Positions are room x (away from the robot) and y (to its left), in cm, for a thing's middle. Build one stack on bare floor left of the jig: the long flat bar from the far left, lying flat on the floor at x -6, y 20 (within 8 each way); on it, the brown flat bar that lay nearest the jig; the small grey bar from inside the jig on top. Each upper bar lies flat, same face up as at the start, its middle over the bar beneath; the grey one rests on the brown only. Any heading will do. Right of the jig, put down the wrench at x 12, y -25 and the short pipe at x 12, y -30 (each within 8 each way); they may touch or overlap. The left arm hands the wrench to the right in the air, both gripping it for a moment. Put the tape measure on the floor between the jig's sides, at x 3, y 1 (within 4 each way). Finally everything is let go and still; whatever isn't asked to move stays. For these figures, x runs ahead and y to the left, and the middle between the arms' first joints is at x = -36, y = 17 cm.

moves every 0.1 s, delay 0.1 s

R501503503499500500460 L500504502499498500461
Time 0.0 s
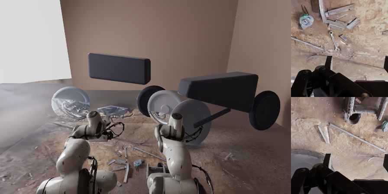C518 R551681505501588547400500502089e531638356 L418680513505587548400503505089e421638362

R503506506499499500460 L501509503499495500461
R507517516497498500460 L502522508497487500463
R511527526496497500469 L503533514495480500473
R517542540494496500479 L504550521493471500483
R522554550491494499489 L504562527491464499492
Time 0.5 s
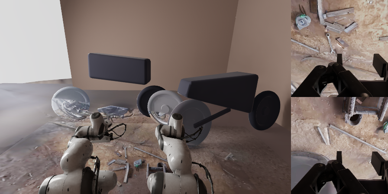C518 R552686508500589545400500502050e532633362 L418686514500589546400503494054e424635366

R524562558490493499500 L505571531489460497500
R526565563488492498500 L506575534489458495500
R528565567488492498500 L508575536489457493500
R529565568488492497500 L509575537490456492500
R529565569488493498500 L511573539491456491500
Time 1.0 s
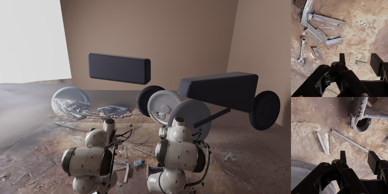C518 R560707525498594535400499495044e538616391 L420712521482594529415501447050e437620388

R528565570489493498500 L513572542492456489500
R528565570489493498500 L513573543493457488500
R529565571490493497500 L513574544494457488500
R530566571490492497500 L513575544495457487500
R530566571490492496500 L515576544497457486500
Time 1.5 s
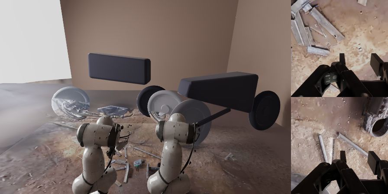C518 R570730546496598521401499488044e541612432 L423738530481598509456500410050e435612424

R530567570490492496500 L516577545498457485500
R529567568489492497500 L516577544499457485500
R529566566489493498500 L514574540500461487500
R528565566489493499500 L511570536501466489500
R525560560491494499500 L509562528501476492500
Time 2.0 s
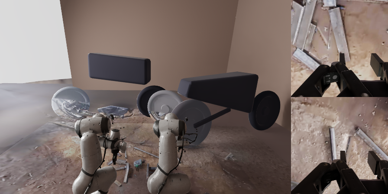C518 R580754567500600509402502481044e540628467 L427765540494600500505500400050e417618457

R522555554492494500500 L508555522501484495500
R515549541494495501500 L506540517501491498500
R511544530496496501500 L504528515502496500500
R506534519498497502500 L503515514502498501500
R503526511499498502500 L502505512502499502500
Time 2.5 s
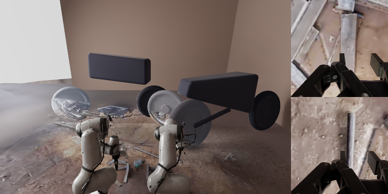C518 R587773581502600501403502476044e543648486 L429783544501600498522498403050e410629474

R500514507 L501500511502499502500
R500506505 L500498510502499502500
R499501504 L499498509
R499499502 L499498508
R499499501500499503500 L500498507
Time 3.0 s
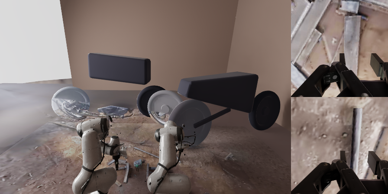C518 R588778583503600500403502475044e544653489 L429784545500600498523498403050e411630475

R498500500500499503500 L501499505
R499500500 L501500502
hold
hold
hold
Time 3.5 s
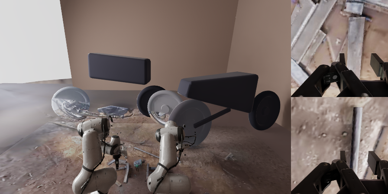C518 R588778584500600500403500474044e545654489 L430783547499600499523500403050e412630476

hold
hold
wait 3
L500502501
L499505502500499499500
L499505502
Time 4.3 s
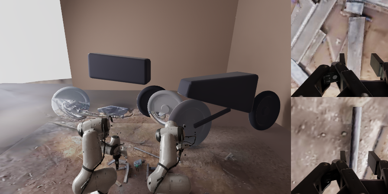C518 R587778584500600500403500474044e546654489 L430784547499600499523500403050e411630476

L499507503
L500508505
L500507505
L500508505
L501509504
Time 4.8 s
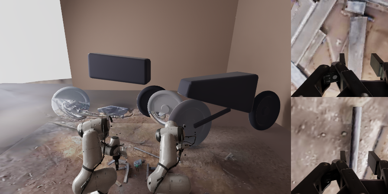C518 R587778584500600500403500474044e546654489 L429786547500600499524499403050e411632477

L501507504
L501506504
L500505504
L500505503
L500505503
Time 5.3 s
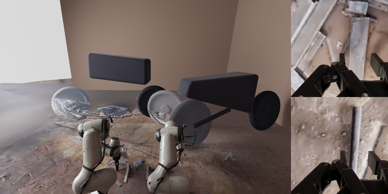C518 R587778584500600500403500474044e546654489 L429788547501600499524499403050e411633479

L500506503
L500506503
L500506503
L501506503
L501507503
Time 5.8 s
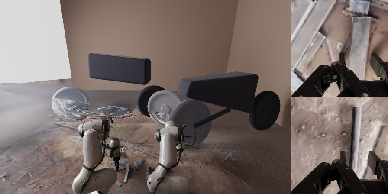C518 R587778584500600500403500474044e546654489 L429790547501600500524499403050e411634480

L501508502
L500500500
hold
hold
hold
L500501498500499500460
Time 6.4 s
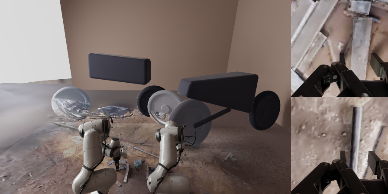C518 R588778584500600500403500474044e545654489 L429790548500600500524500403050e411634480

L501502497499499500460
L501502496499499500460
L501503494498499500462
L502504492498499501471
L502504492498499501474
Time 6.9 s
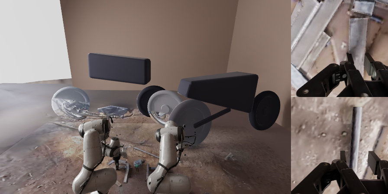C518 R588778584500600500403500474044e545654489 L429789549500600501524501403026e411634480

L502504492498500501474
L501504492498500500474
L501504492
L501504492
L501504492
L501504492
R500503500 L502492491
R500506500 L502479491
R500509500 L509465483498503500490
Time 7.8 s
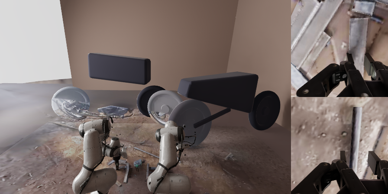C518 R588778584500600500403500474044e545654489 L429789549500600501525501403026e412634479

R500510500 L515451476498507501490
R501510501 L527454458498515501490
R501510503501501500500 L537462443498521502490
R501510504 L547475428498525502490
R501509504 L552483421499527502490
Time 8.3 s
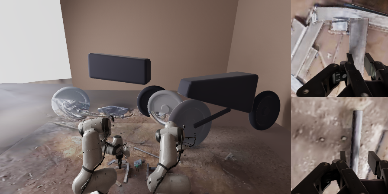C518 R588782582500600498403500474044e545655490 L440780541502600500512500401026e415627472

R500508505 L554487421500529502490
R500507505 L554488423501530502490
R500506505 L553489426502531502490
R499506505 L552489428503531502490
R499506504 L548489433503530502490
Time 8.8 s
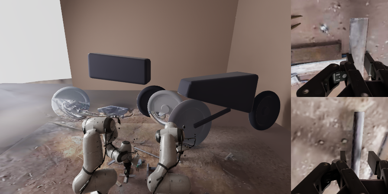C518 R588784582500600498403500474044e545657490 L463779513502600497478498402026e425620463

R499506504 L545490437503529503490
R499506504 L535496450503524503490
R498506504 L526503461504520502490
R498505504 L514515476503512501490
R498503505 L507526486502507501490
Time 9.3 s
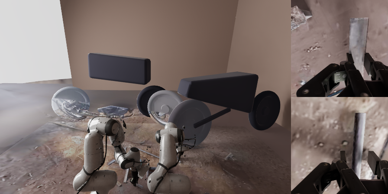C518 R588786582501600498403500474044e545658491 L480779492500600499449499414026e434618458

R498502505 L503527492501503500490
R498502505 L503525497
R498502505 L504519501
R498502504 L504513503
R499502503 L505509504
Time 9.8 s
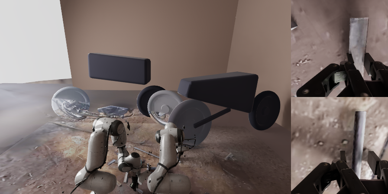C518 R588786582501600499403500475044e546658491 L480787488499600500445499416026e439622464

R500502501 L505506504
R500502500 L504504503
R500502500 L504502503
R500502499 L504500503
R500502499 L504499503
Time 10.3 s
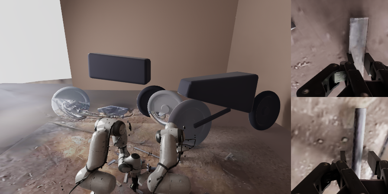C518 R588786583500600500403500475044e546658491 L480789488499600499445499416026e441624467

R500502499 L504499503
R500502499 L503499502
R500502499 L503499502
R500502499 L502499501
R500502499
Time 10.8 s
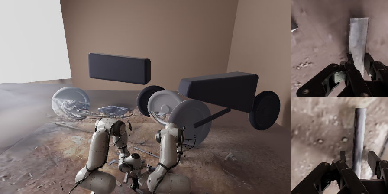C518 R588786583500600500403500475044e546658491 L481789489500600500445500416026e442625467

R500502499
R500502499
R500502499
R500502499500500500460 L499500500500500500530
R500502499500500500460 L499499500500500500530
R500503498499500500460 L499499500500500500530
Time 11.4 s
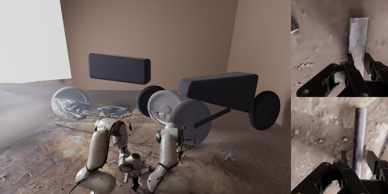C518 R588786583500600501403500475035e546658491 L481789489500600500445500416030e442624467

R498502497499500500469 L499499500500500500522
R497492496499500500480 L499489500500500500514
R497482495499500500484 L499479500500500500505
R501467486499502500484 L496462507500504500500
R505453477499503500484 L487449513500509502500
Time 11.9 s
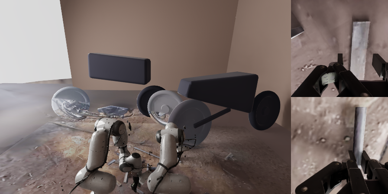C518 R588785584500600501403500475016e547657490 L484787490502600499446501416056e440623466

R513453453498507500490 L475454528501520504500
R521458431498510500490 L464464540502529505500
R526469411497513500490 L459480553502538505460
R528478402498515500490 L463491561500543504460
R525483400499515501490 L470498567498545503460
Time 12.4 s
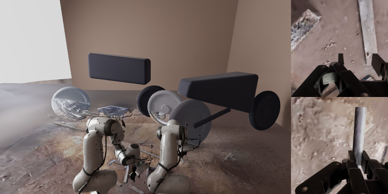C518 R596777570501600500401501485016e547646484 L479774504501600502425503434049e431617456

R522484403500515501490 L475502571497547502460
R516487416501513501490 L478506573496548501465
R511489429501511501490 L479508573495548500475
R504500450501507501490 L479510572495547500484
R500510465501504501490 L480510572495546500493
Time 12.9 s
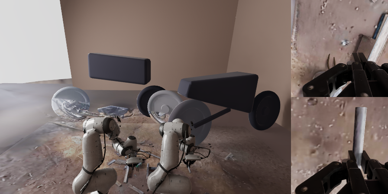C518 R606778540501600498400501503016e550635474 L469772531499600504401500485003e423622466

R498512480 L483512563495541500500
R497512489 L486514555496536500500
R498508495 L491524538496526499500
R500504498 L494533525496519499500
R501501499 L497534512496512499500
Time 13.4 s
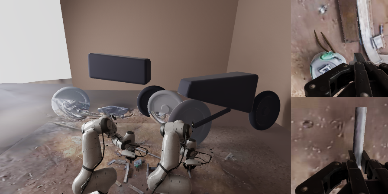C518 R605784534500600498400500507016e552635474 L464774552499600504404498526000e415631478

R501499499 L499531505496507500500
R502498500 L502521503497505500500
R502499500 L502511502498504500500
R502497500 L501505503499503500500
R502496500 L499502502499503501500
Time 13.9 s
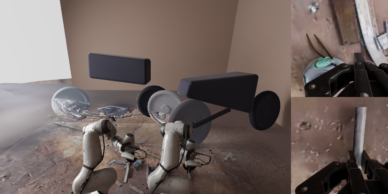C518 R605787534500600498400500507016e552637475 L464783554500600501406500534000e413639485

R502496500 L499501502
R502496500 L499502501
R502496500 L499502500
R502496500 L498502499
R501496500 L499502498
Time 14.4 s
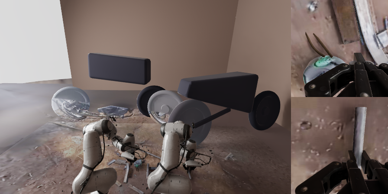C518 R605787534500600499400500506016e552637475 L464783555500600501407500536000e414639485

R500496500 L499501499
R500496500
R499496500
R499496500
R499497500
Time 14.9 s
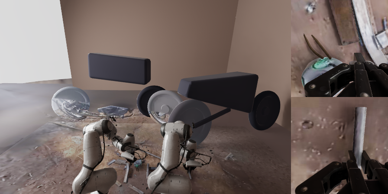C518 R605786534500600499400500505016e553637475 L463784555499600500407499537000e414639485

R499497499
R499498499
R499499498
R499500497
R499500497
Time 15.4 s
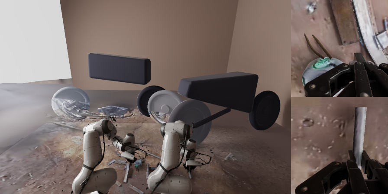C518 R606786534500600500400500505017e552636475 L464784555500600500407500536000e414639485

R499500497
R499500498
hold
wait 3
R500500499500501500526 L500502500
R500500499500501500526 L499505500
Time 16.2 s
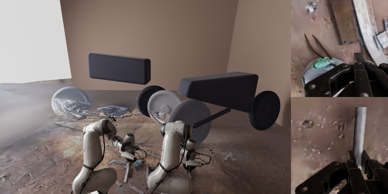C518 R605786534500600500400500505017e552636475 L464784555500600500407500536000e414639485

R500500500500500500525 L499507500
R500501500500500500516 L498510500
R500501499500500500507 L499512501
R500502499 L500514502
L501513503
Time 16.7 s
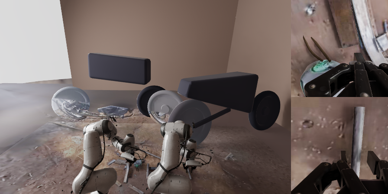C518 R605785534500600500400500505042e552636474 L463785554499600499407499536000e414640486

L501512504
L501510504
L501510505
L501509505
L502510505
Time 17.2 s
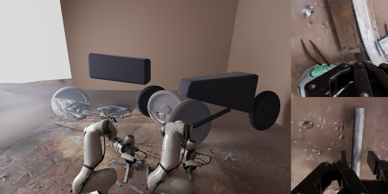C518 R605785533500600500400500505042e552636474 L463788554499600498407500536000e415641487

L502510505503500499500
L503510506503500498500
L503510506503500498500
R500500500 L500500500500500500500
hold
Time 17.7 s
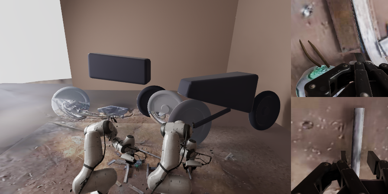C518 R605785533500600500400500505042e552636474 L462789554499600498407499536000e415642488

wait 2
L503500495
L506501491
L509501486
L511501482
L513501479
L513501477
L513501475
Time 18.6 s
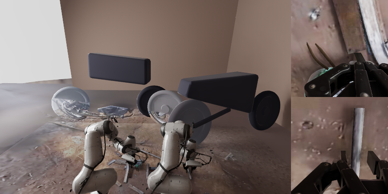C518 R605785533500600500400500505042e552636474 L465789551498600497407500538000e416642488

L513501474
L513501474
L513501474
L512501476
L510501478
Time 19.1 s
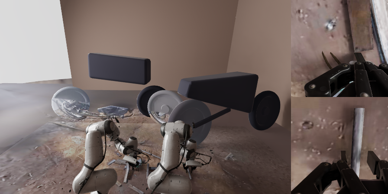C518 R605785533500600500400500505042e552636474 L470789545498600496407499538000e418640487

L507492483502498499500
L503484487502498499500
L499479484503499499540
L496477479503500499540
L491482470504501498540
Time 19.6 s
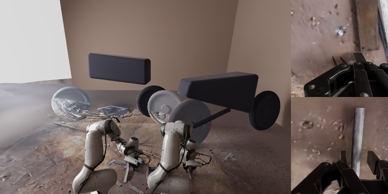C518 R605785533500600500400500505042e552636474 L472788542498600496408500538002e420638485

L489487462504503498537
L489493464504503497528
L490497469504503498519
L492497480504502498510
L494496488503501498500
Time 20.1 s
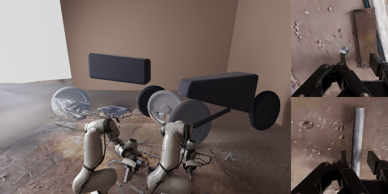C518 R605785533500600500400500505042e552636474 L470785532499600497409500541047e420632479

L496495494503500498500
L496495497503500499500
L497495497503500499500
L498496497503500499500
L497496497503500499500
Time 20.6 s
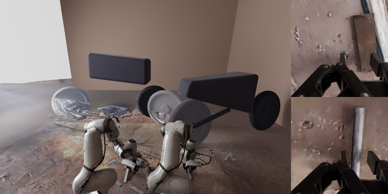C518 R605785533500600500400500505042e552636474 L469785530499600498409500542048e420631478

L497497498
L498498499
hold
hold
hold
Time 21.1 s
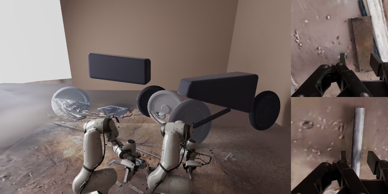C518 R605785533500600500400500505042e552636474 L468784529500600500409500542048e420630476

L502501501
L502501501
L502501501
L502501501
L502501501
L502501501
L502501501
L502501501
L502501501
L501501501
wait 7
L499503508499496500500
L497504517500491500500
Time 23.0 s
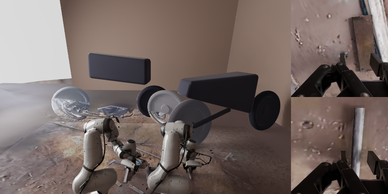C518 R605785533500600500400500505042e552636474 L469784530500600500409500542048e420630477

L495505527500487500500
L494506533499484500500
L496506528498486500500
L497505522498488500500
L499504512498493501500
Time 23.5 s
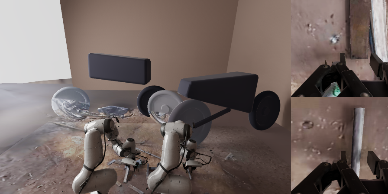C518 R605785533500600500400500505042e552636474 L467785539501600502404500528048e419633480

L500502505498496501500
L500501501498498501500
hold
L498499498
L498499498
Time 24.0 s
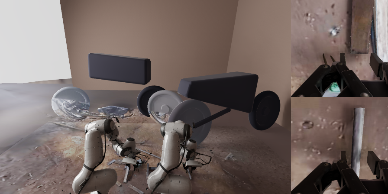C518 R605785533500600500400500505042e552636474 L467786542501600501403501524048e419635482

L499499499
L499498499
hold
hold
hold
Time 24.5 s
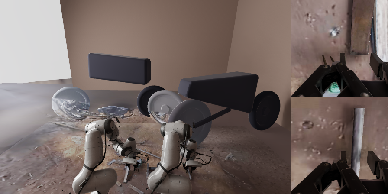C518 R605785533500600500400500505042e552636474 L467786541500600500403500522048e419635482

hold
hold
hold
hold
hold
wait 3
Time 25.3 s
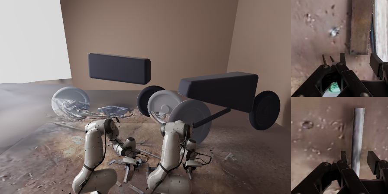C518 R605785533500600500400500505042e552636474 L467786541500600500403500523048e419635482

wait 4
L500503498
L499506498
L499508498
L499510498
L501511499
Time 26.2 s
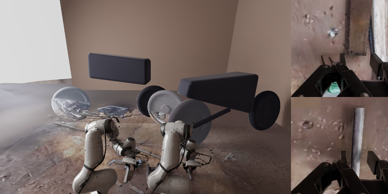C518 R605785533500600500400500505042e552636474 L466786541500600499403500523048e420634482

L503511500
L504512501
L505513502
L505514502
L505514503
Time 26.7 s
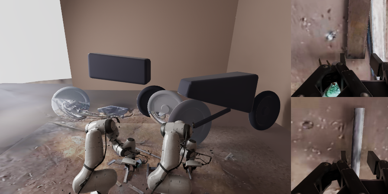C518 R605785533500600500400500505042e552636474 L465787540499600499403499523048e420635482

L506514504
L506514505
L507515506502500498500
L507515506502499498500
L507515507502499498500
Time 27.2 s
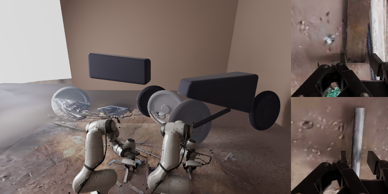C518 R605785533500600500400500505042e552636474 L465789539498600498403499524048e420635483

L507516507502499498500
L506516508502499498500
L506517508502499498500
L500500500500500500500
hold
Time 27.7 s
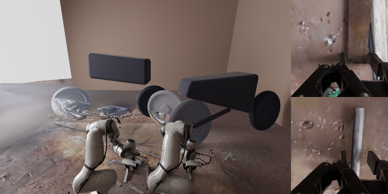C518 R605785533500600500400500505042e552636474 L465790539498600498403499524048e421636483

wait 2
L504500499
L508500499501499499500
L512500499
L514501499
L515501497502498498500
L516502495502497498500
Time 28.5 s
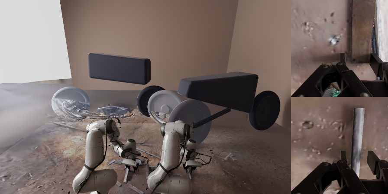C518 R605785533500600500400500505042e552636474 L467789539499600498403499525048e421636483

L513502492502497498500
L511502488502497498500
L508502486502498498500
L505501485503498499500
L503501486503499499500
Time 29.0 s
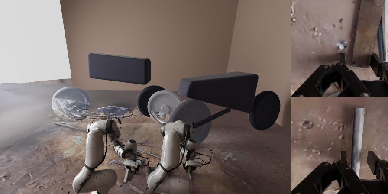C518 R605785533500600500400500505042e552636474 L469790535499600497403500524048e422635483

L502501487503499499500
L502500491503499499500
L502500495503498499500
L503500498503498499500
L503500500503499499500
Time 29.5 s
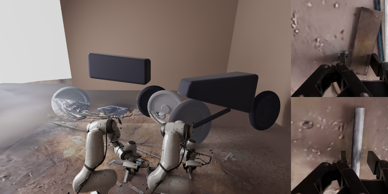C518 R605785533500600500400500505042e552636474 L469790531499600497403500524048e423634481

L504500501503499499500
L504500502503499499500
L504500501
L503500500
hold
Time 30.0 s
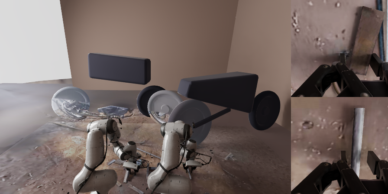C518 R605785533500600500400500505042e552636474 L469790531500600499403500523048e423634481

hold
hold
hold
hold
L498501500500500500460
L497502499500500500460
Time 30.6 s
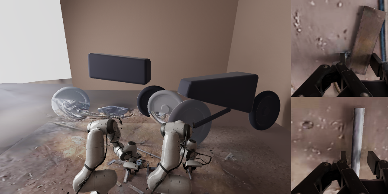C518 R605785533500600500400500505042e552636474 L470790531500600500403500523047e424634481

L497502499500500500460
L497503498499500500464
L498503498499500500467
L498503498499500500467
L498503498499500500467
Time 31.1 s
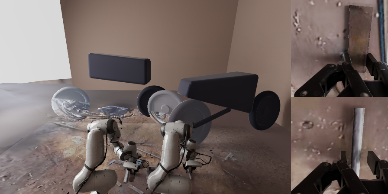C518 R605785534500600500400500505042e552635474 L470790531500600501403500523033e424633480

L498503498
L498503498
L498503498
L498503498
L498503498
L498503498
R500489500 L498491498
R500478500 L498478497499499500490
R498456504500504500540 L499468489499491500490
R497437506499507500540 L500459483500485501490
R491428520499520500540 L502464469500472502490
R484427534499531500534 L504471457500461503490
R479434547498540500525 L507480446500452503490
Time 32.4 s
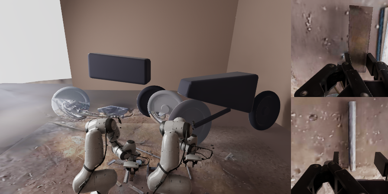C518 R605769538499600501401499515069e549629467 L470783526502600499400502504033e424628474

R479443555497544499515 L510485442502447502490
R483454554497543498506 L511487443503445502490
R487462551496540497500 L510487445503444501490
R493472541496533497500 L509487454503450501490
R498481533496527497500 L508489461504455501490
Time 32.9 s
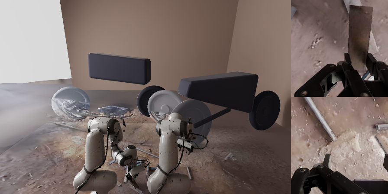C518 R596747556497600503420496560089e543625464 L472782503500600497419498442033e432621463

R503492523496518496500 L506499475504468501490
R505498516496512496500 L506509486504478500490
R505503510496507497500 L506511496503488499490
R504504508497504497500 L507512501502494499490
R503504506497503497500 L508511504501497499490
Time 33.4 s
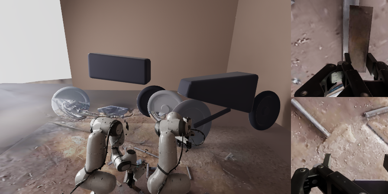C518 R595742562497600502433496574089e542626466 L471784493499600499444499417033e438619459

R503504506497502497500 L509510505
R502504506497502497500 L510509507
R502504506497502497500 L511508509
R502504505498501497500 L511506510
R502503504498501498500 L512504510
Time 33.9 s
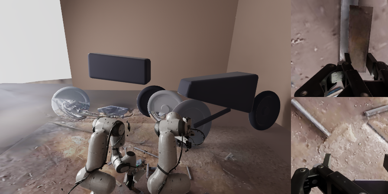C518 R596742562498600501434498575089e541627467 L470787492499600499446498416033e440621462

R502502502 L511502509
L511501509
R501499499 L511501509
R500499498 L511501509
R499499498 L510501508
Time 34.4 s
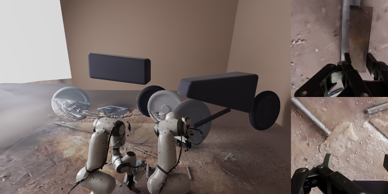C518 R596743564500600499435501576089e541629470 L471787492499600499446499416033e441622462

R499499498 L507502505
R498499498 L503502503
R499499498
R499499498
R499499498
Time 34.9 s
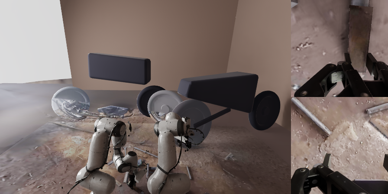C518 R597743564500600499435501576089e541629469 L473788494500600500445500416033e442623464

R499499498
R499499498
R499499498
R499499498
R499499499
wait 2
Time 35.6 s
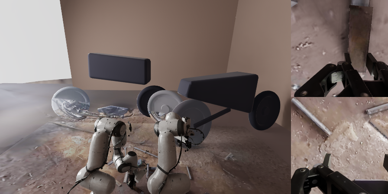C518 R596743563500600499435500576089e541629469 L473788494500600500445500416033e442623464

hold
hold
hold
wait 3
L499498499500500500523
L499498499500500500523
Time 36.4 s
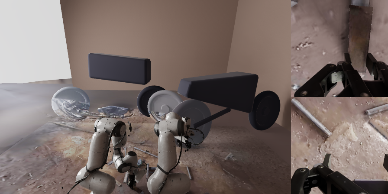C518 R596743563499600499435500576089e541629469 L473788494500600500445500416033e442623464

L499498499500500500523
L499498499500500500516
L499488499500500500508
L499479499
L501458500500503500500
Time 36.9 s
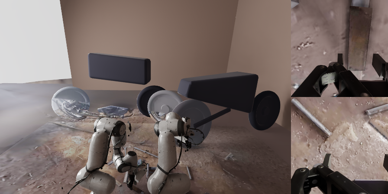C518 R596743563499600499435500576089e541629469 L474787494501600500446501416056e441622462

L501440502500507502500
L510436506500518503490e495469415
L518437509501528504490e505475418
L534453513501541503492
L549470518500549502500
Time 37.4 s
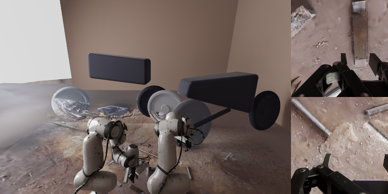C518 R596743563499600499435500576089e541629469 L479770498501600501433501426045e437614446

L558486523498553501500
L564498526496554501500
L568505526495555500500
L572510526494555500500
L573512525493555500500
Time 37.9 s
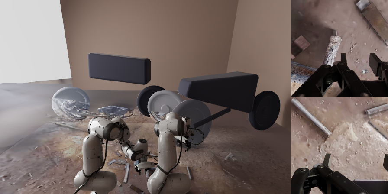C518 R596743563499600499435500576089e541629469 L496762506499600506402500483046e439614445

L573512526493555501500
L568517524494550501500
L562523522494545501500
L550537517494535501500
L540549512494526501500
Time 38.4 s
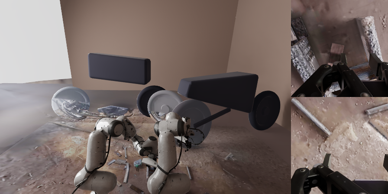C518 R596743563499600499434500576089e541629469 L517763514500600505410498544046e442622462

L527557508495517501500
L519560505495510501500
L515550504496506500500
L514539503497503499500
L513526503
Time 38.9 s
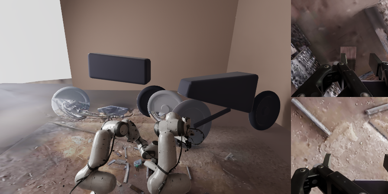C518 R596743563499600499434500576089e541629469 L522778516500600501420499560046e447633476

L512517503
L511511503
L510510502
L509510501
L509510501
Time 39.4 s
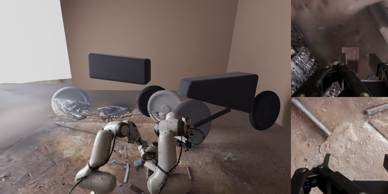C518 R596743563499600499434500576089e541629469 L523781516500600501420500561046e448636478

L508510500
L506508500
L504505501
L501502501
hold
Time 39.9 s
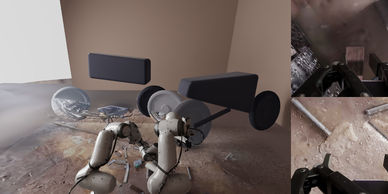C518 R596743563499600499434500576089e541629469 L526784516500600500421500561046e450638480

L499498500
L499497500
L499497499
L499497499
L498497499
L498497499
L498497499
L498497499
L498498499
L498498499
L498499498
L498499498
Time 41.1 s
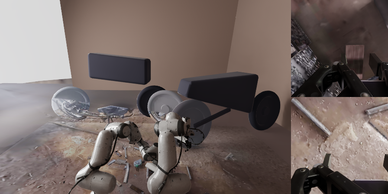C518 R596743563499600499434500576089e541629469 L526784517501600500421500561046e450638480

L498500497
L498500498
L499500498
hold
hold
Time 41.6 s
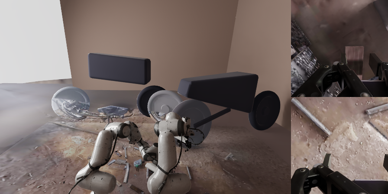C518 R596743563500600499434500576089e541629469 L525784516500600500421500561046e450638480

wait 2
L501502501
L502505501500498500500
L503508502500497500500
L503511502500496500500
L503513502500496500500
L504516502500496500500
L505517502500497500500
L506517502
L506516502
L507515503
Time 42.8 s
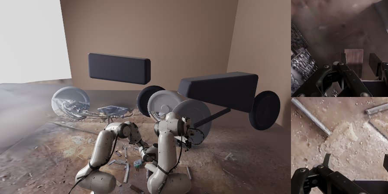C518 R596743563500600499434500576089e541629469 L524786516500600499420501560046e450639480

L507515504
L507515504
L507516505
L507516505
L507516506
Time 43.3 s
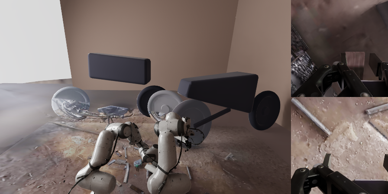C518 R596743563500600499434500576089e541629469 L524788515500600499420501560046e451640481

L508516506
L508516507
L508516507
L508516507
L508516506
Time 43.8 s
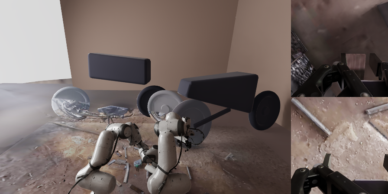C518 R596743563500600499434500576089e541629469 L524789515500600499420501560046e452641481

L508517506
L508519506
L500500500500500500500
hold
hold
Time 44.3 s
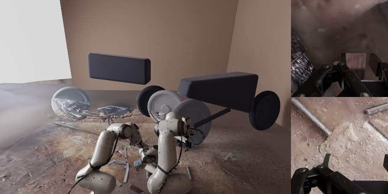C518 R596743563500600499434500576089e541629469 L524789516500600499420501560046e452641481

hold
L500502499501499501460
L501502499501498501460
L502502499501498501460
L501501499501498501465
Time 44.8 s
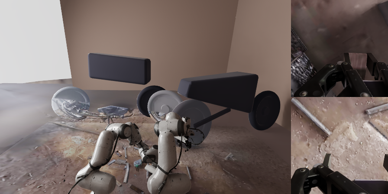C518 R596743563500600499434500576089e541629469 L524789516500600499420501560035e451641481

L501501499501498501466
L501501499501498501466
hold
hold
hold
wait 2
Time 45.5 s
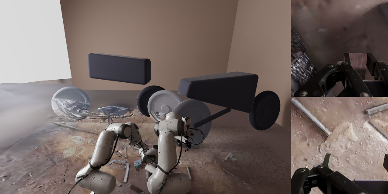C518 R596743563500600499434500576089e541629469 L524789515500600499419501559035e452641481

hold
hold
hold
hold
hold
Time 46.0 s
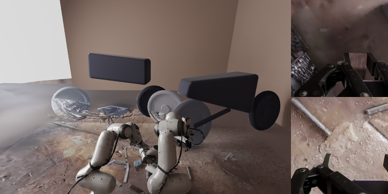C518 R596743563500600499434500576089e541629469 L525789515500600500419500558034e452640480

hold
L500489501
L500477501
L499453501
L498433499
L490427494499494500490
L481430488499488501490
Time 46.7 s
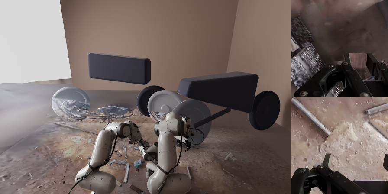C518 R596743563500600499434500576089e541629469 L527779516501600501417500556034e450635477

L466452477499474501490
L456471468498463501490
L449486461498453501490
L447492459499447500490
L447494460501443499490
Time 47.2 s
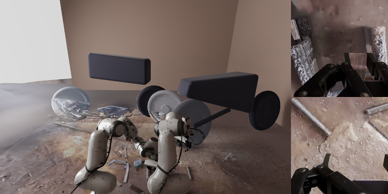C518 R596743563500600499434500576089e541629469 L515766509499600499402499520034e444622462

L447493461502442499490
L446492463502441499490
L446491464503441500490
L450496468503446500490
L454502471504451500490
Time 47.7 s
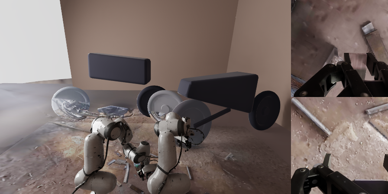C518 R596743563500600499434500576089e541629469 L496766494499600497414498449034e440615446

L466517478503462500490
L475531483503471500490
L487541491501482499490
L497548496499490498490
L506543498497494497490
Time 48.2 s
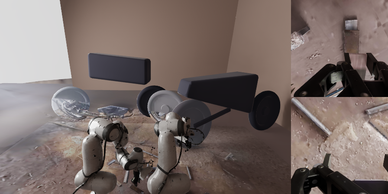C518 R596743563500600499434500576089e541629469 L482773488497600503442500419034e439614443

L511537498496497497490
L514526501497499498490
L514517504
L513512506
L511510507
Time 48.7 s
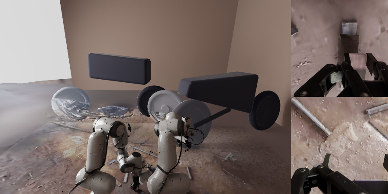C518 R596743563500600499434500576089e541629469 L482783485498600500445499416034e442619457

L510508506
L510507505
L510505505
L509505505
L509504505
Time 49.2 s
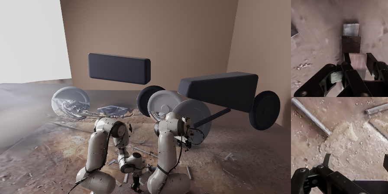C518 R596743563500600499434500576089e541629469 L482785486498600500446499416034e443620459

L509504505
L508504504
L506503503
L503502501
hold
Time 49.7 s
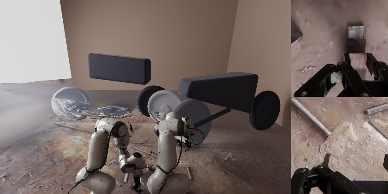C518 R596743563500600499434500576089e541629469 L484786487499600500445499416034e444621460

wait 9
L499498500
L499498500
L499498500
L498499500
L498499500
L498499500
L498499499
L498500499
hold
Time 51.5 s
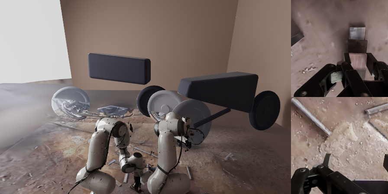C518 R596743563499600499434500576089e541629469 L485786487499600500445499416034e444622461

hold
hold
hold
hold
L500500500500500500522
L500499500500500500522
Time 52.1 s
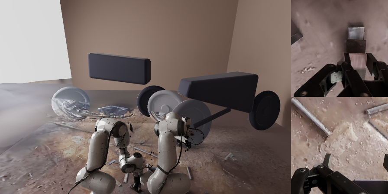C518 R596743563499600499434500576089e541629469 L484786487499600499445499416034e444621461

L500499500500500500522
L500499500500500500516
L500490499500500500507
L500480499
R495501499 L494460503
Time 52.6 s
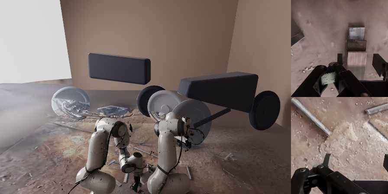C518 R596743563499600499434500576089e541629469 L485785487500600500446500416057e443620459

R490502499 L486443507500503501500
R474505498500502500500 L467440518501508502482e492470402
R459507496500503499500 L450441526502512502482e496476402
R438510494501506499500 L433454536502517502484e495484427
R422511491501507499500 L425466545502520501494e491491457
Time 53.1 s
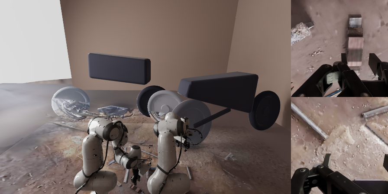C518 R591745564499600499435500576089e539628469 L480770492501600498443499418041e437613442

R413510488501508500500 L422479549501521501500
R411509485500508499500 L425490549499520500500
R413508483500508499500 L429497549498520500500
R416508482500508499500 L432499551497521499500
R417508482501508499500 L435501554497521499500
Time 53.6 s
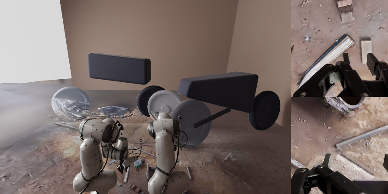C518 R559751565499600499442500582089e530626466 L450761510498600503426501433038e433611433

R418509483501508498500 L435503556496521498500
R418509483501509498500 L435505557496521498500
R418509484500509498500 L434506558495521498500
R419509485500508498500 L433507559496520498500
R420510487500508498500 L432508560496520498500
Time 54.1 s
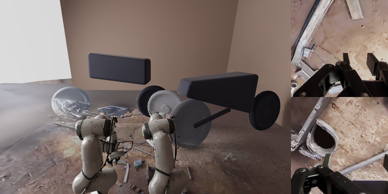C518 R526756562498600499450500587089e520626463 L424758529498600504412500452038e425613443

R421512489501508498500 L432510558496520498500
R422514491501509498500 L433511557496520498500
R427516493501508497500 L442512551496518498500
R431516496500508497500 L450513545496516498500
R446520499500506498500 L465513534496512498500
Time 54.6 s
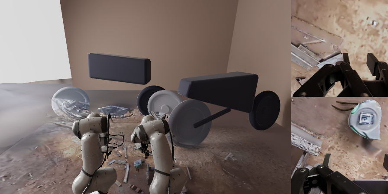C518 R494760558498600499458500591089e511628463 L400756548498600504404499471038e416617455

R460524501501505498500 L476514525496509498500
R476532503501504498500 L486513517496506499500
R485538503501504498500 L491513512496505499500
R491534503500503499500 L493512509497504499500
R494528503 L493511507497504499500
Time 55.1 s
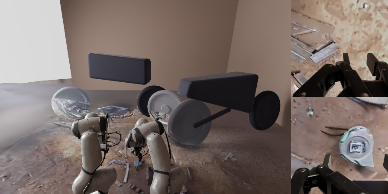C518 R481770558500600500462500592089e504634466 L393757555499600503402499478038e411620461

R496516503 L493511506497503499500
R497507503 L494511504497503499500
R497501503 L495512504497503499500
R497498502 L495512503497503498500
R497498501 L495512503497503498500
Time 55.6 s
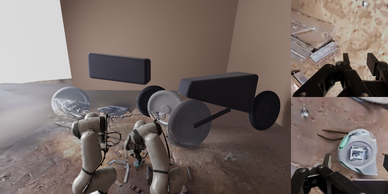C518 R481776559500600500463501593089e502637469 L393757556499600503402499479038e411621462

R498499500 L496511504497502499500
L498508504
L500504503
hold
L501498500
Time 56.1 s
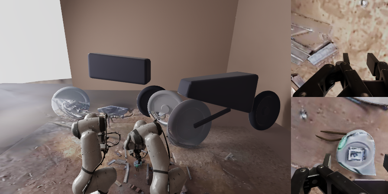C518 R480776559500600500464500593089e502637469 L392760557500600500402500481038e409623465

L501497499
L502497498
L502498498
L502498498
L501498498
L500498497
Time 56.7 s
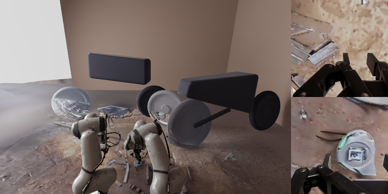C518 R480776559500600500464500593089e502637469 L392760557500600500402500482038e409623465

L500498497
L500498497
L500498497
L500499497
L501500497
L501500498
hold
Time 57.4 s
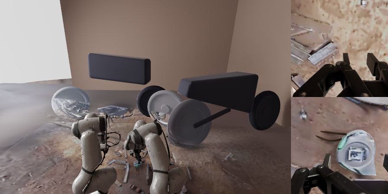C518 R480776559500600500464500593089e502638469 L392759557500600500402499482038e409623465

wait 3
R500504501
R501509504
R501516506500498500500
R501523508
R501528509
R500531509
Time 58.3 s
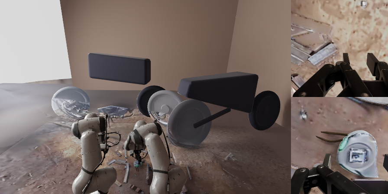C518 R480778559500600499464501593089e502639470 L392759556499600500402499481038e409623464

R499529508
R498526508
R498520507
R498516507
R499512507
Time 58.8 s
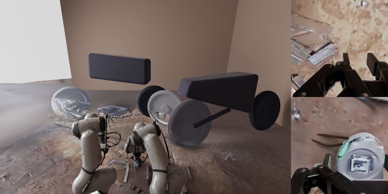C518 R481786559501600499464502593089e500643474 L392759556499600500402499481038e409623464

R499510507
R499508507
R499507506
R499504506501497501460
R499501505501497501460
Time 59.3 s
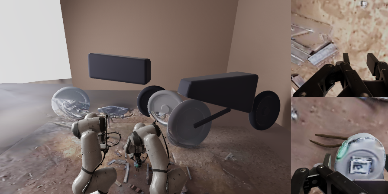C518 R481787559501600499464501593087e500644474 L392759556499600500402499481038e409623464

R499501505501498501460
R499501504501499501460
R499492504501499501460
R499483504501499501460
R499462503
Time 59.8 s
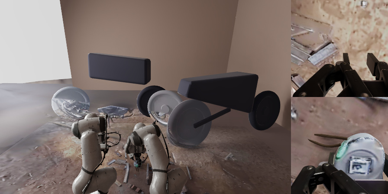C518 R481787560500600499463501593077e500644474 L392759557499600500402499481038e409623464

R500441501
R503420492500498500490
R507407482
R512412461499497499490
R515421443499497498490
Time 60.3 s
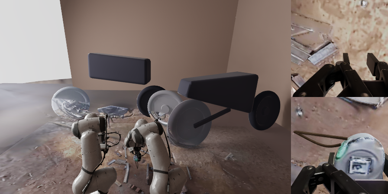C518 R480768562499600501461499592077e505635467 L392759557499600500402499481038e409623464

R521446423499496498490
R525466410499496499490
R537482406499496499490
R546489409500495500490
R561491424502495501490 L504502505
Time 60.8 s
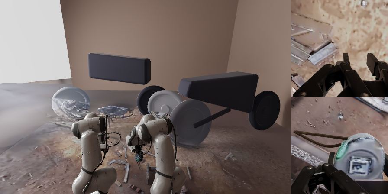C518 R486753539501600498456502590077e516619449 L392759557499600500402499481038e410623465

R570490436502495502490 L509503509
R577493451502495502490 L521506522
R580497463502494503490 L532509535
R570514473503494503490 L544513550
R557530480503494503490 L552517559
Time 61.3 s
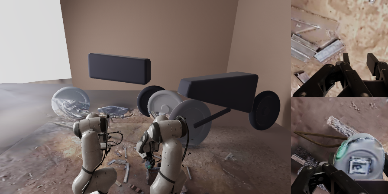C518 R509753519503600497452504588077e532612435 L396759560499600501402499482038e411623466

R535549487502495502490 L556520564
R519563493502496501490 L556521566497499499500
R509564500501497500490 L554521566497499499500
R506562504501498498490 L553521567497499499500
R505548507501498497490 L551521566497499499500
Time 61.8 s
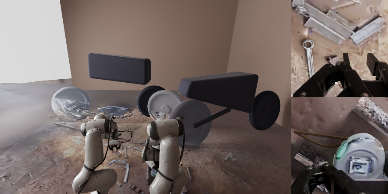C518 R523771512498600499449500586077e528614443 L421764582499600502402500482038e416634481

R504534510501498498490 L549520564497499499500
R504519512 L540522556497499500500
R503510512 L532524549
R503504511 L520530536
R502503509 L510535527
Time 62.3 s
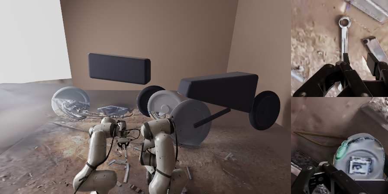C518 R524783512500600498448502585077e520621456 L440770600500600502402500483038e422650493

R502503508 L501532517
R502504507 L496528511
R502503507 L495517508
R502501507 L495508506
R502499507 L496503505
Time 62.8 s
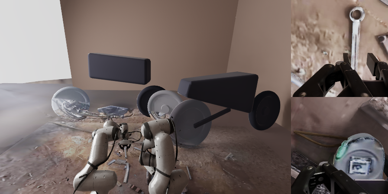C518 R524785512500600498448501585077e520622458 L443780604500600501402500482038e424660499

R502498507 L496501503
R502498507 L496501502
R502498507 L496502501
R502498506 L496502501
R501499504 L497502501
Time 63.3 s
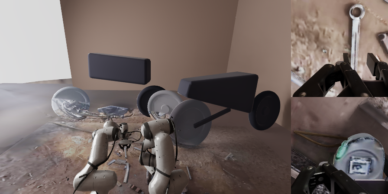C518 R524785513500600499448501585077e520622458 L442780605500600501402500482038e424661499

R501500502 L498502501
hold
hold
hold
hold
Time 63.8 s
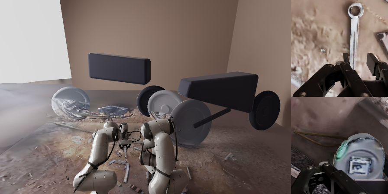C518 R524785514500600500447500585077e520623458 L442781605499600500402499481038e424662500

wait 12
R500501500 L501502500
R500502500 L501504501
R500502500 L501505501
R500503500 L501508502
R500503500 L501511503
R500503500 L501511503
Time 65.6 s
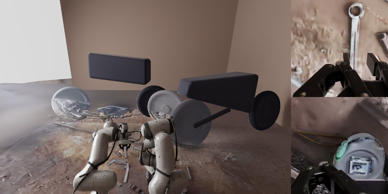C518 R524785514500600500448500585077e520623459 L442781605499600500402499482038e424662500

R501503500 L501512504
R501503500 L501513505
R501503500 L500511506
R500502501500499500514 L500510507
R500501501500499500507 L500510508
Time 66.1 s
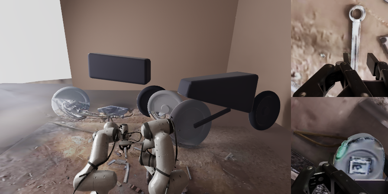C518 R524786514500600500448500585077e520623460 L442784604499600498402499482038e424664500

R500501501500499500507 L500509508
L500510508
R501501498 L500510508
R501502497 L500511508
R501501497 L500511508
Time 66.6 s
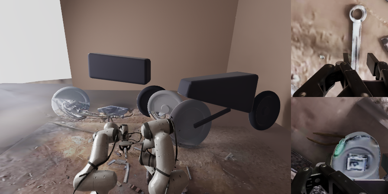C518 R524786514500600500447499585083e520624460 L442785604499600498402499482038e424665501

R501501497 L500511508
R500501497 L500511508
R500501498 L500510509
R500501498 L500511509
L500511510503500499500
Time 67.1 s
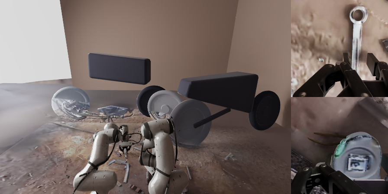C518 R524786514500600500447500585083e520624460 L442787604499600497402499482038e424666501

L500511510503500499500
L500512510503500499500
L500513509503500499500
L500500500500500500500
hold
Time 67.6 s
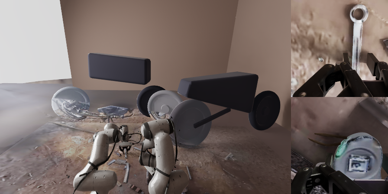C518 R524787514500600500447500585083e520624460 L442788604499600497402499482038e425667501

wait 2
L501501500501500500462
L502502500503500499462
L502502500503500499464
L501503500503500499474
L499503499502500499483
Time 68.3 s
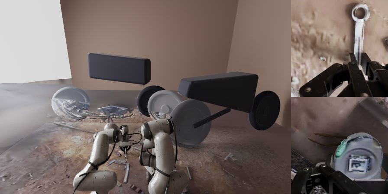C518 R524787514500600500447500585083e520624460 L443788604499600498402499482015e425667501

L499503498502500499486
L499503498502500499486
L499503498502500499486
L499503498
L499503498
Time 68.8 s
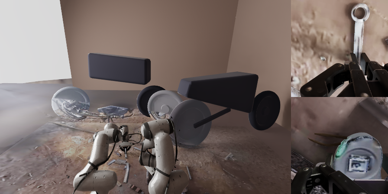C518 R524787514500600500447500585083e520624460 L443788604500600499402499482014e425666501

L499503498
L499503498
L499503498
L499503498
L499503498
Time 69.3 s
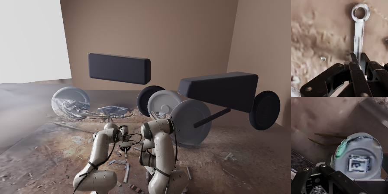C518 R524787514500600500447500585083e520623460 L443788605500600500402500482014e424665501

L499503498
R500491500 L499492498
R500481500 L499481499
R500460500 L503458496499503500490
R499440498 L506435495499507500490
R496424496 L518428484499520500490
R493415493499502502500 L527429473498532500490
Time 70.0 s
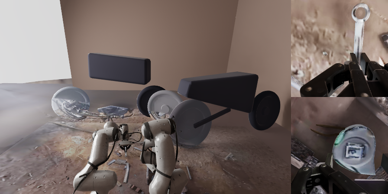C518 R526778516502600500445501584083e522619453 L444780605500600502401500485014e424661499

R489424500498505506466 L536445460498545500490
R487436510496508509466 L540459451497552501490
R482455532493512513469 L542469447497557501490
R478470552489514516480 L541473448498558501490
R473480571488515519490 L541473451499559500490
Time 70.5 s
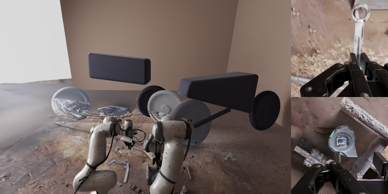C518 R522755518493600498450498587060e537611433 L457765594500600500405500532014e425647492

R474487584487515520500 L540472454500559500490
R475493591488515519500 L538471458501558500490e504468472
R478497594488514520500 L536471460502556500490e505470472
R479499590489513520500 L529474467502548500490
R479500586490513520500 L524476473502540500490
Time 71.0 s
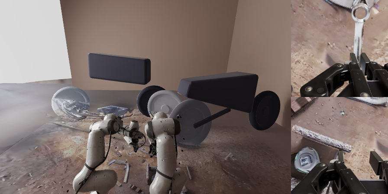C518 R510743546456589491474497596049e526618452 L475759574500600498455502589014e426636484

R480507572492510516500 L514480484502529500490
R479512558494508513500 L507483493502520500490
R478522539495505508500 L502486499502513500490
R476528525495503504500 L501487503502509500490
R476533513496502501500 L500488505502506500490
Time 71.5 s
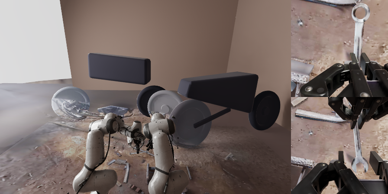C518 R502743568437577494487497599049e523630470 L480756567500600498483502599014e427632479

R477535506496501500500 L500487506502505500490
R483531504497501499500 L500487506502504499490
R489528504498501497500 L501487507502503499490
R496521505499501497500 L500487507502503499490
R500516505499501497500 L500489506
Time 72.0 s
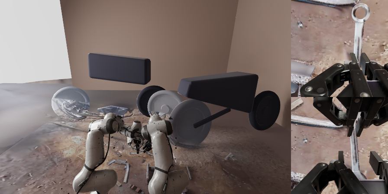C518 R494751569434575492487499599049e520635475 L480755567500600499487501599014e426631479

R502512505499501497500 L500492504
R503511505499501497500 L501496502
R503512505499501497500
R503512504499501497500
R503511504499501497500
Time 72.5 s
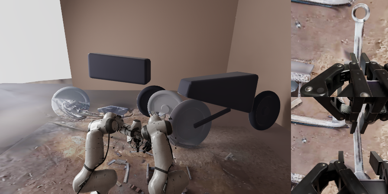C518 R494752569434575493487499599049e520636475 L480752568500600501489499599014e426630478

R502508503
R500505502
hold
hold
R499498499
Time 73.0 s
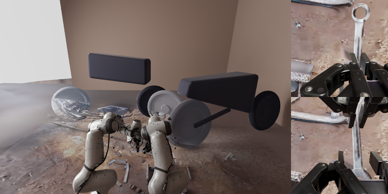C518 R495755570436576493488500599049e519638477 L480752568500600501489499599014e426630478

R500498498
R500499498
R500499497
R500499497
R500499498
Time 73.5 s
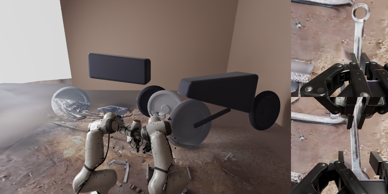C518 R494754571436576493489500599049e519638477 L480753568500600500489500599014e426631478

R501499498
R501499498
R501499498 L501499502
R501498498 L501499502
R501498498
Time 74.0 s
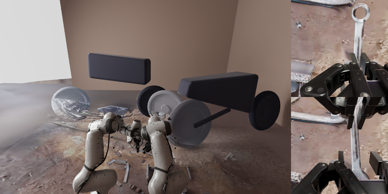C518 R494755570436577492488500599049e519638477 L480753568500600500488500599014e426631478

R501498498
R500499498
R500499498
hold
hold
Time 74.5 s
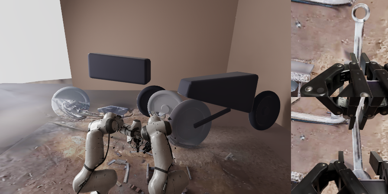C518 R494754570436577492488500599049e519637476 L480753568501600500488500599014e426631478

hold
hold
hold
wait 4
R500501501500500500460
R500501501500500500460
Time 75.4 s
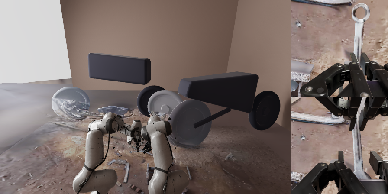C518 R494754570436577492488500599048e519637476 L480753568501600500488500599014e426631478

R500500501500500500460
R500500501500500500464
R500500501500500500474
R500500500500500500484
R500500500500500500485
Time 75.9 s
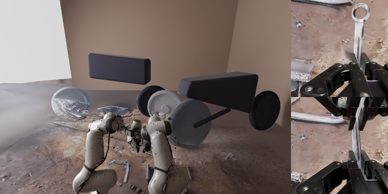C518 R494754570436577492488500599015e519637476 L481753568501600500488500599014e426631478

R500500500500500500485
R500500500500500500485
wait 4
L499500500500500501531
L499499500500500501531
L499499500500500501531
L499500499500500501523
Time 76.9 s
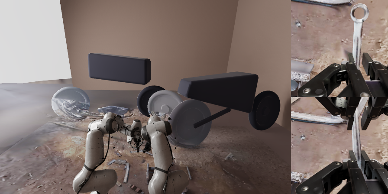C518 R494754570436577492488500599015e519637476 L480753569501600500488500599027e426631478

L498492497499500501514
L496483497499500501505
R507500499500497500490 L486466496500498500500
R513500498500494500490 L478453494500496500500
R532499496500487501490 L458450487500492500500
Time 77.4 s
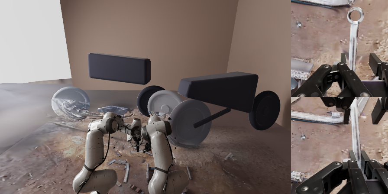C518 R495754570437577492488500599015e519637476 L480750569500600500487500599045e426630477

R548498494500481502490 L442454481500488500500
R568497493500474503490 L435465476500486500500
R581499493500469503490 L435475472500486500500
R587500493500466503490 L446483472500488500500
R588502493499464503490 L457488474500490501500
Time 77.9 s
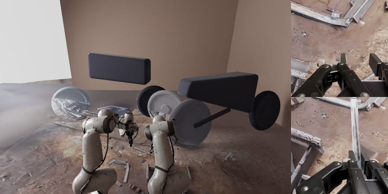C518 R515753564442578477464501593015e526640480 L460733568501600500470500595045e423621464

R586503493499463503490 L471493478500494501500
R585504493499462503490 L482497482500496501500
R584505493499462503490 L489500485
R584506493498462503490 L493502488
R583510491498462503490 L495502490
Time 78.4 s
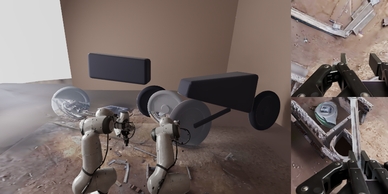C518 R548753558458578454428501569015e538650488 L451730565500600500463500593045e423618458

R582513489498461503490 L495503491
R578523484501461502490 L495502491
R574531480504460501490 L495502491
R563543479506464502490 L496502493
R552551477506468502490 L498501495
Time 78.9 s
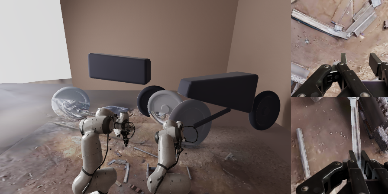C518 R576758553481580443406503534015e544658491 L451730563500600500462500592045e423617457

R533555479503477503490
R518556482501485503490
R506546488500491503490 L502500503
R502539493499494502490 L501501503
R501526496499495502490 L501501503
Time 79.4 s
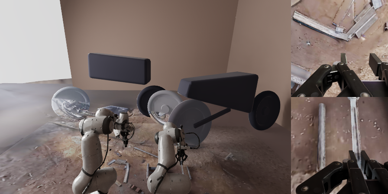C518 R589776547496583445400502510015e544660492 L450730562500600500462500593045e424616455

R502517497499496502490 L500501502
R502512498499497503490
R502510498499497503490
R502510498499497503490
R502511499499497503490
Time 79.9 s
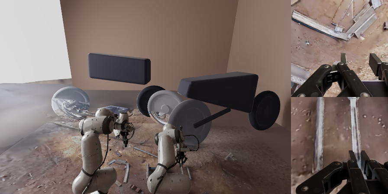C518 R589783547497583444400502508015e544663493 L450730562500600500462500593045e424616455

R502510499499498503490
R503509499499498503490
R503507499499498503521
R503506500500498503521
R503506500500498503521
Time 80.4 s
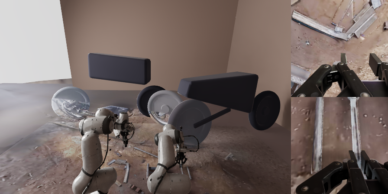C518 R589784546498583444400502507019e544664494 L450730562500600500462500593045e424616455

R503506500500498503512
R502497502
R501488504
R500466507
R498447508
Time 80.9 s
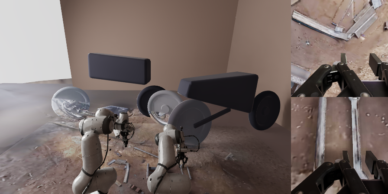C518 R590784547497583445400500506036e544663493 L450730562500600500462500593045e423616455

R498431506
R498423504
R498430500
R498441496
R498459494
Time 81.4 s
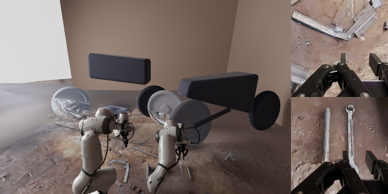C518 R590762552497584446400500505036e545656490 L450730562500600500462500593045e423617456

R498473493
R498485492
R498492492
R498494493
R498495493
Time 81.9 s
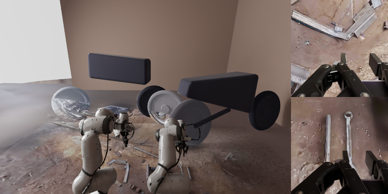C518 R590754552497584446400500506036e545653488 L450730562500600500462500593045e423617456

R498495493
R498495494
R499496496
R499496498
R499498498
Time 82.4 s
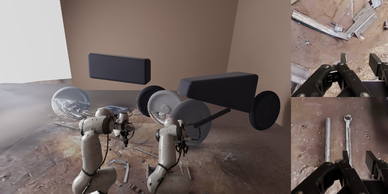C518 R590754550496583444400499506036e545652488 L450730562500600500462500593045e423617456

R499499499
hold
R499501499
R499501499
hold
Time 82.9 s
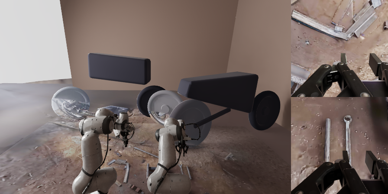C518 R590753550496583444400500506036e545652488 L450730562500600500462500593045e423617456

hold
hold
hold
hold
hold
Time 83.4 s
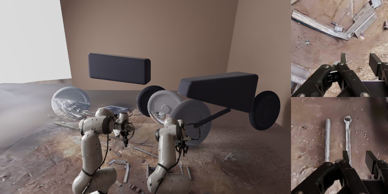C518 R590753550496583444400500506036e544652488 L450730562500600500462500593045e423617456

hold
hold
hold
hold
hold
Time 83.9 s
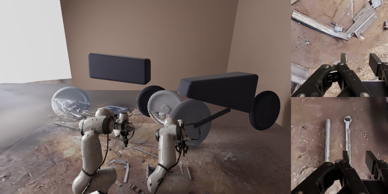C518 R590753550496583444400500506036e544652488 L450730562500600500462500593045e423617456

hold
hold
hold
hold
hold
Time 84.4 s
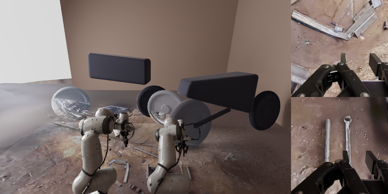C518 R590753550496583444400500506036e544652488 L450730562500600500462500593045e423617456

done
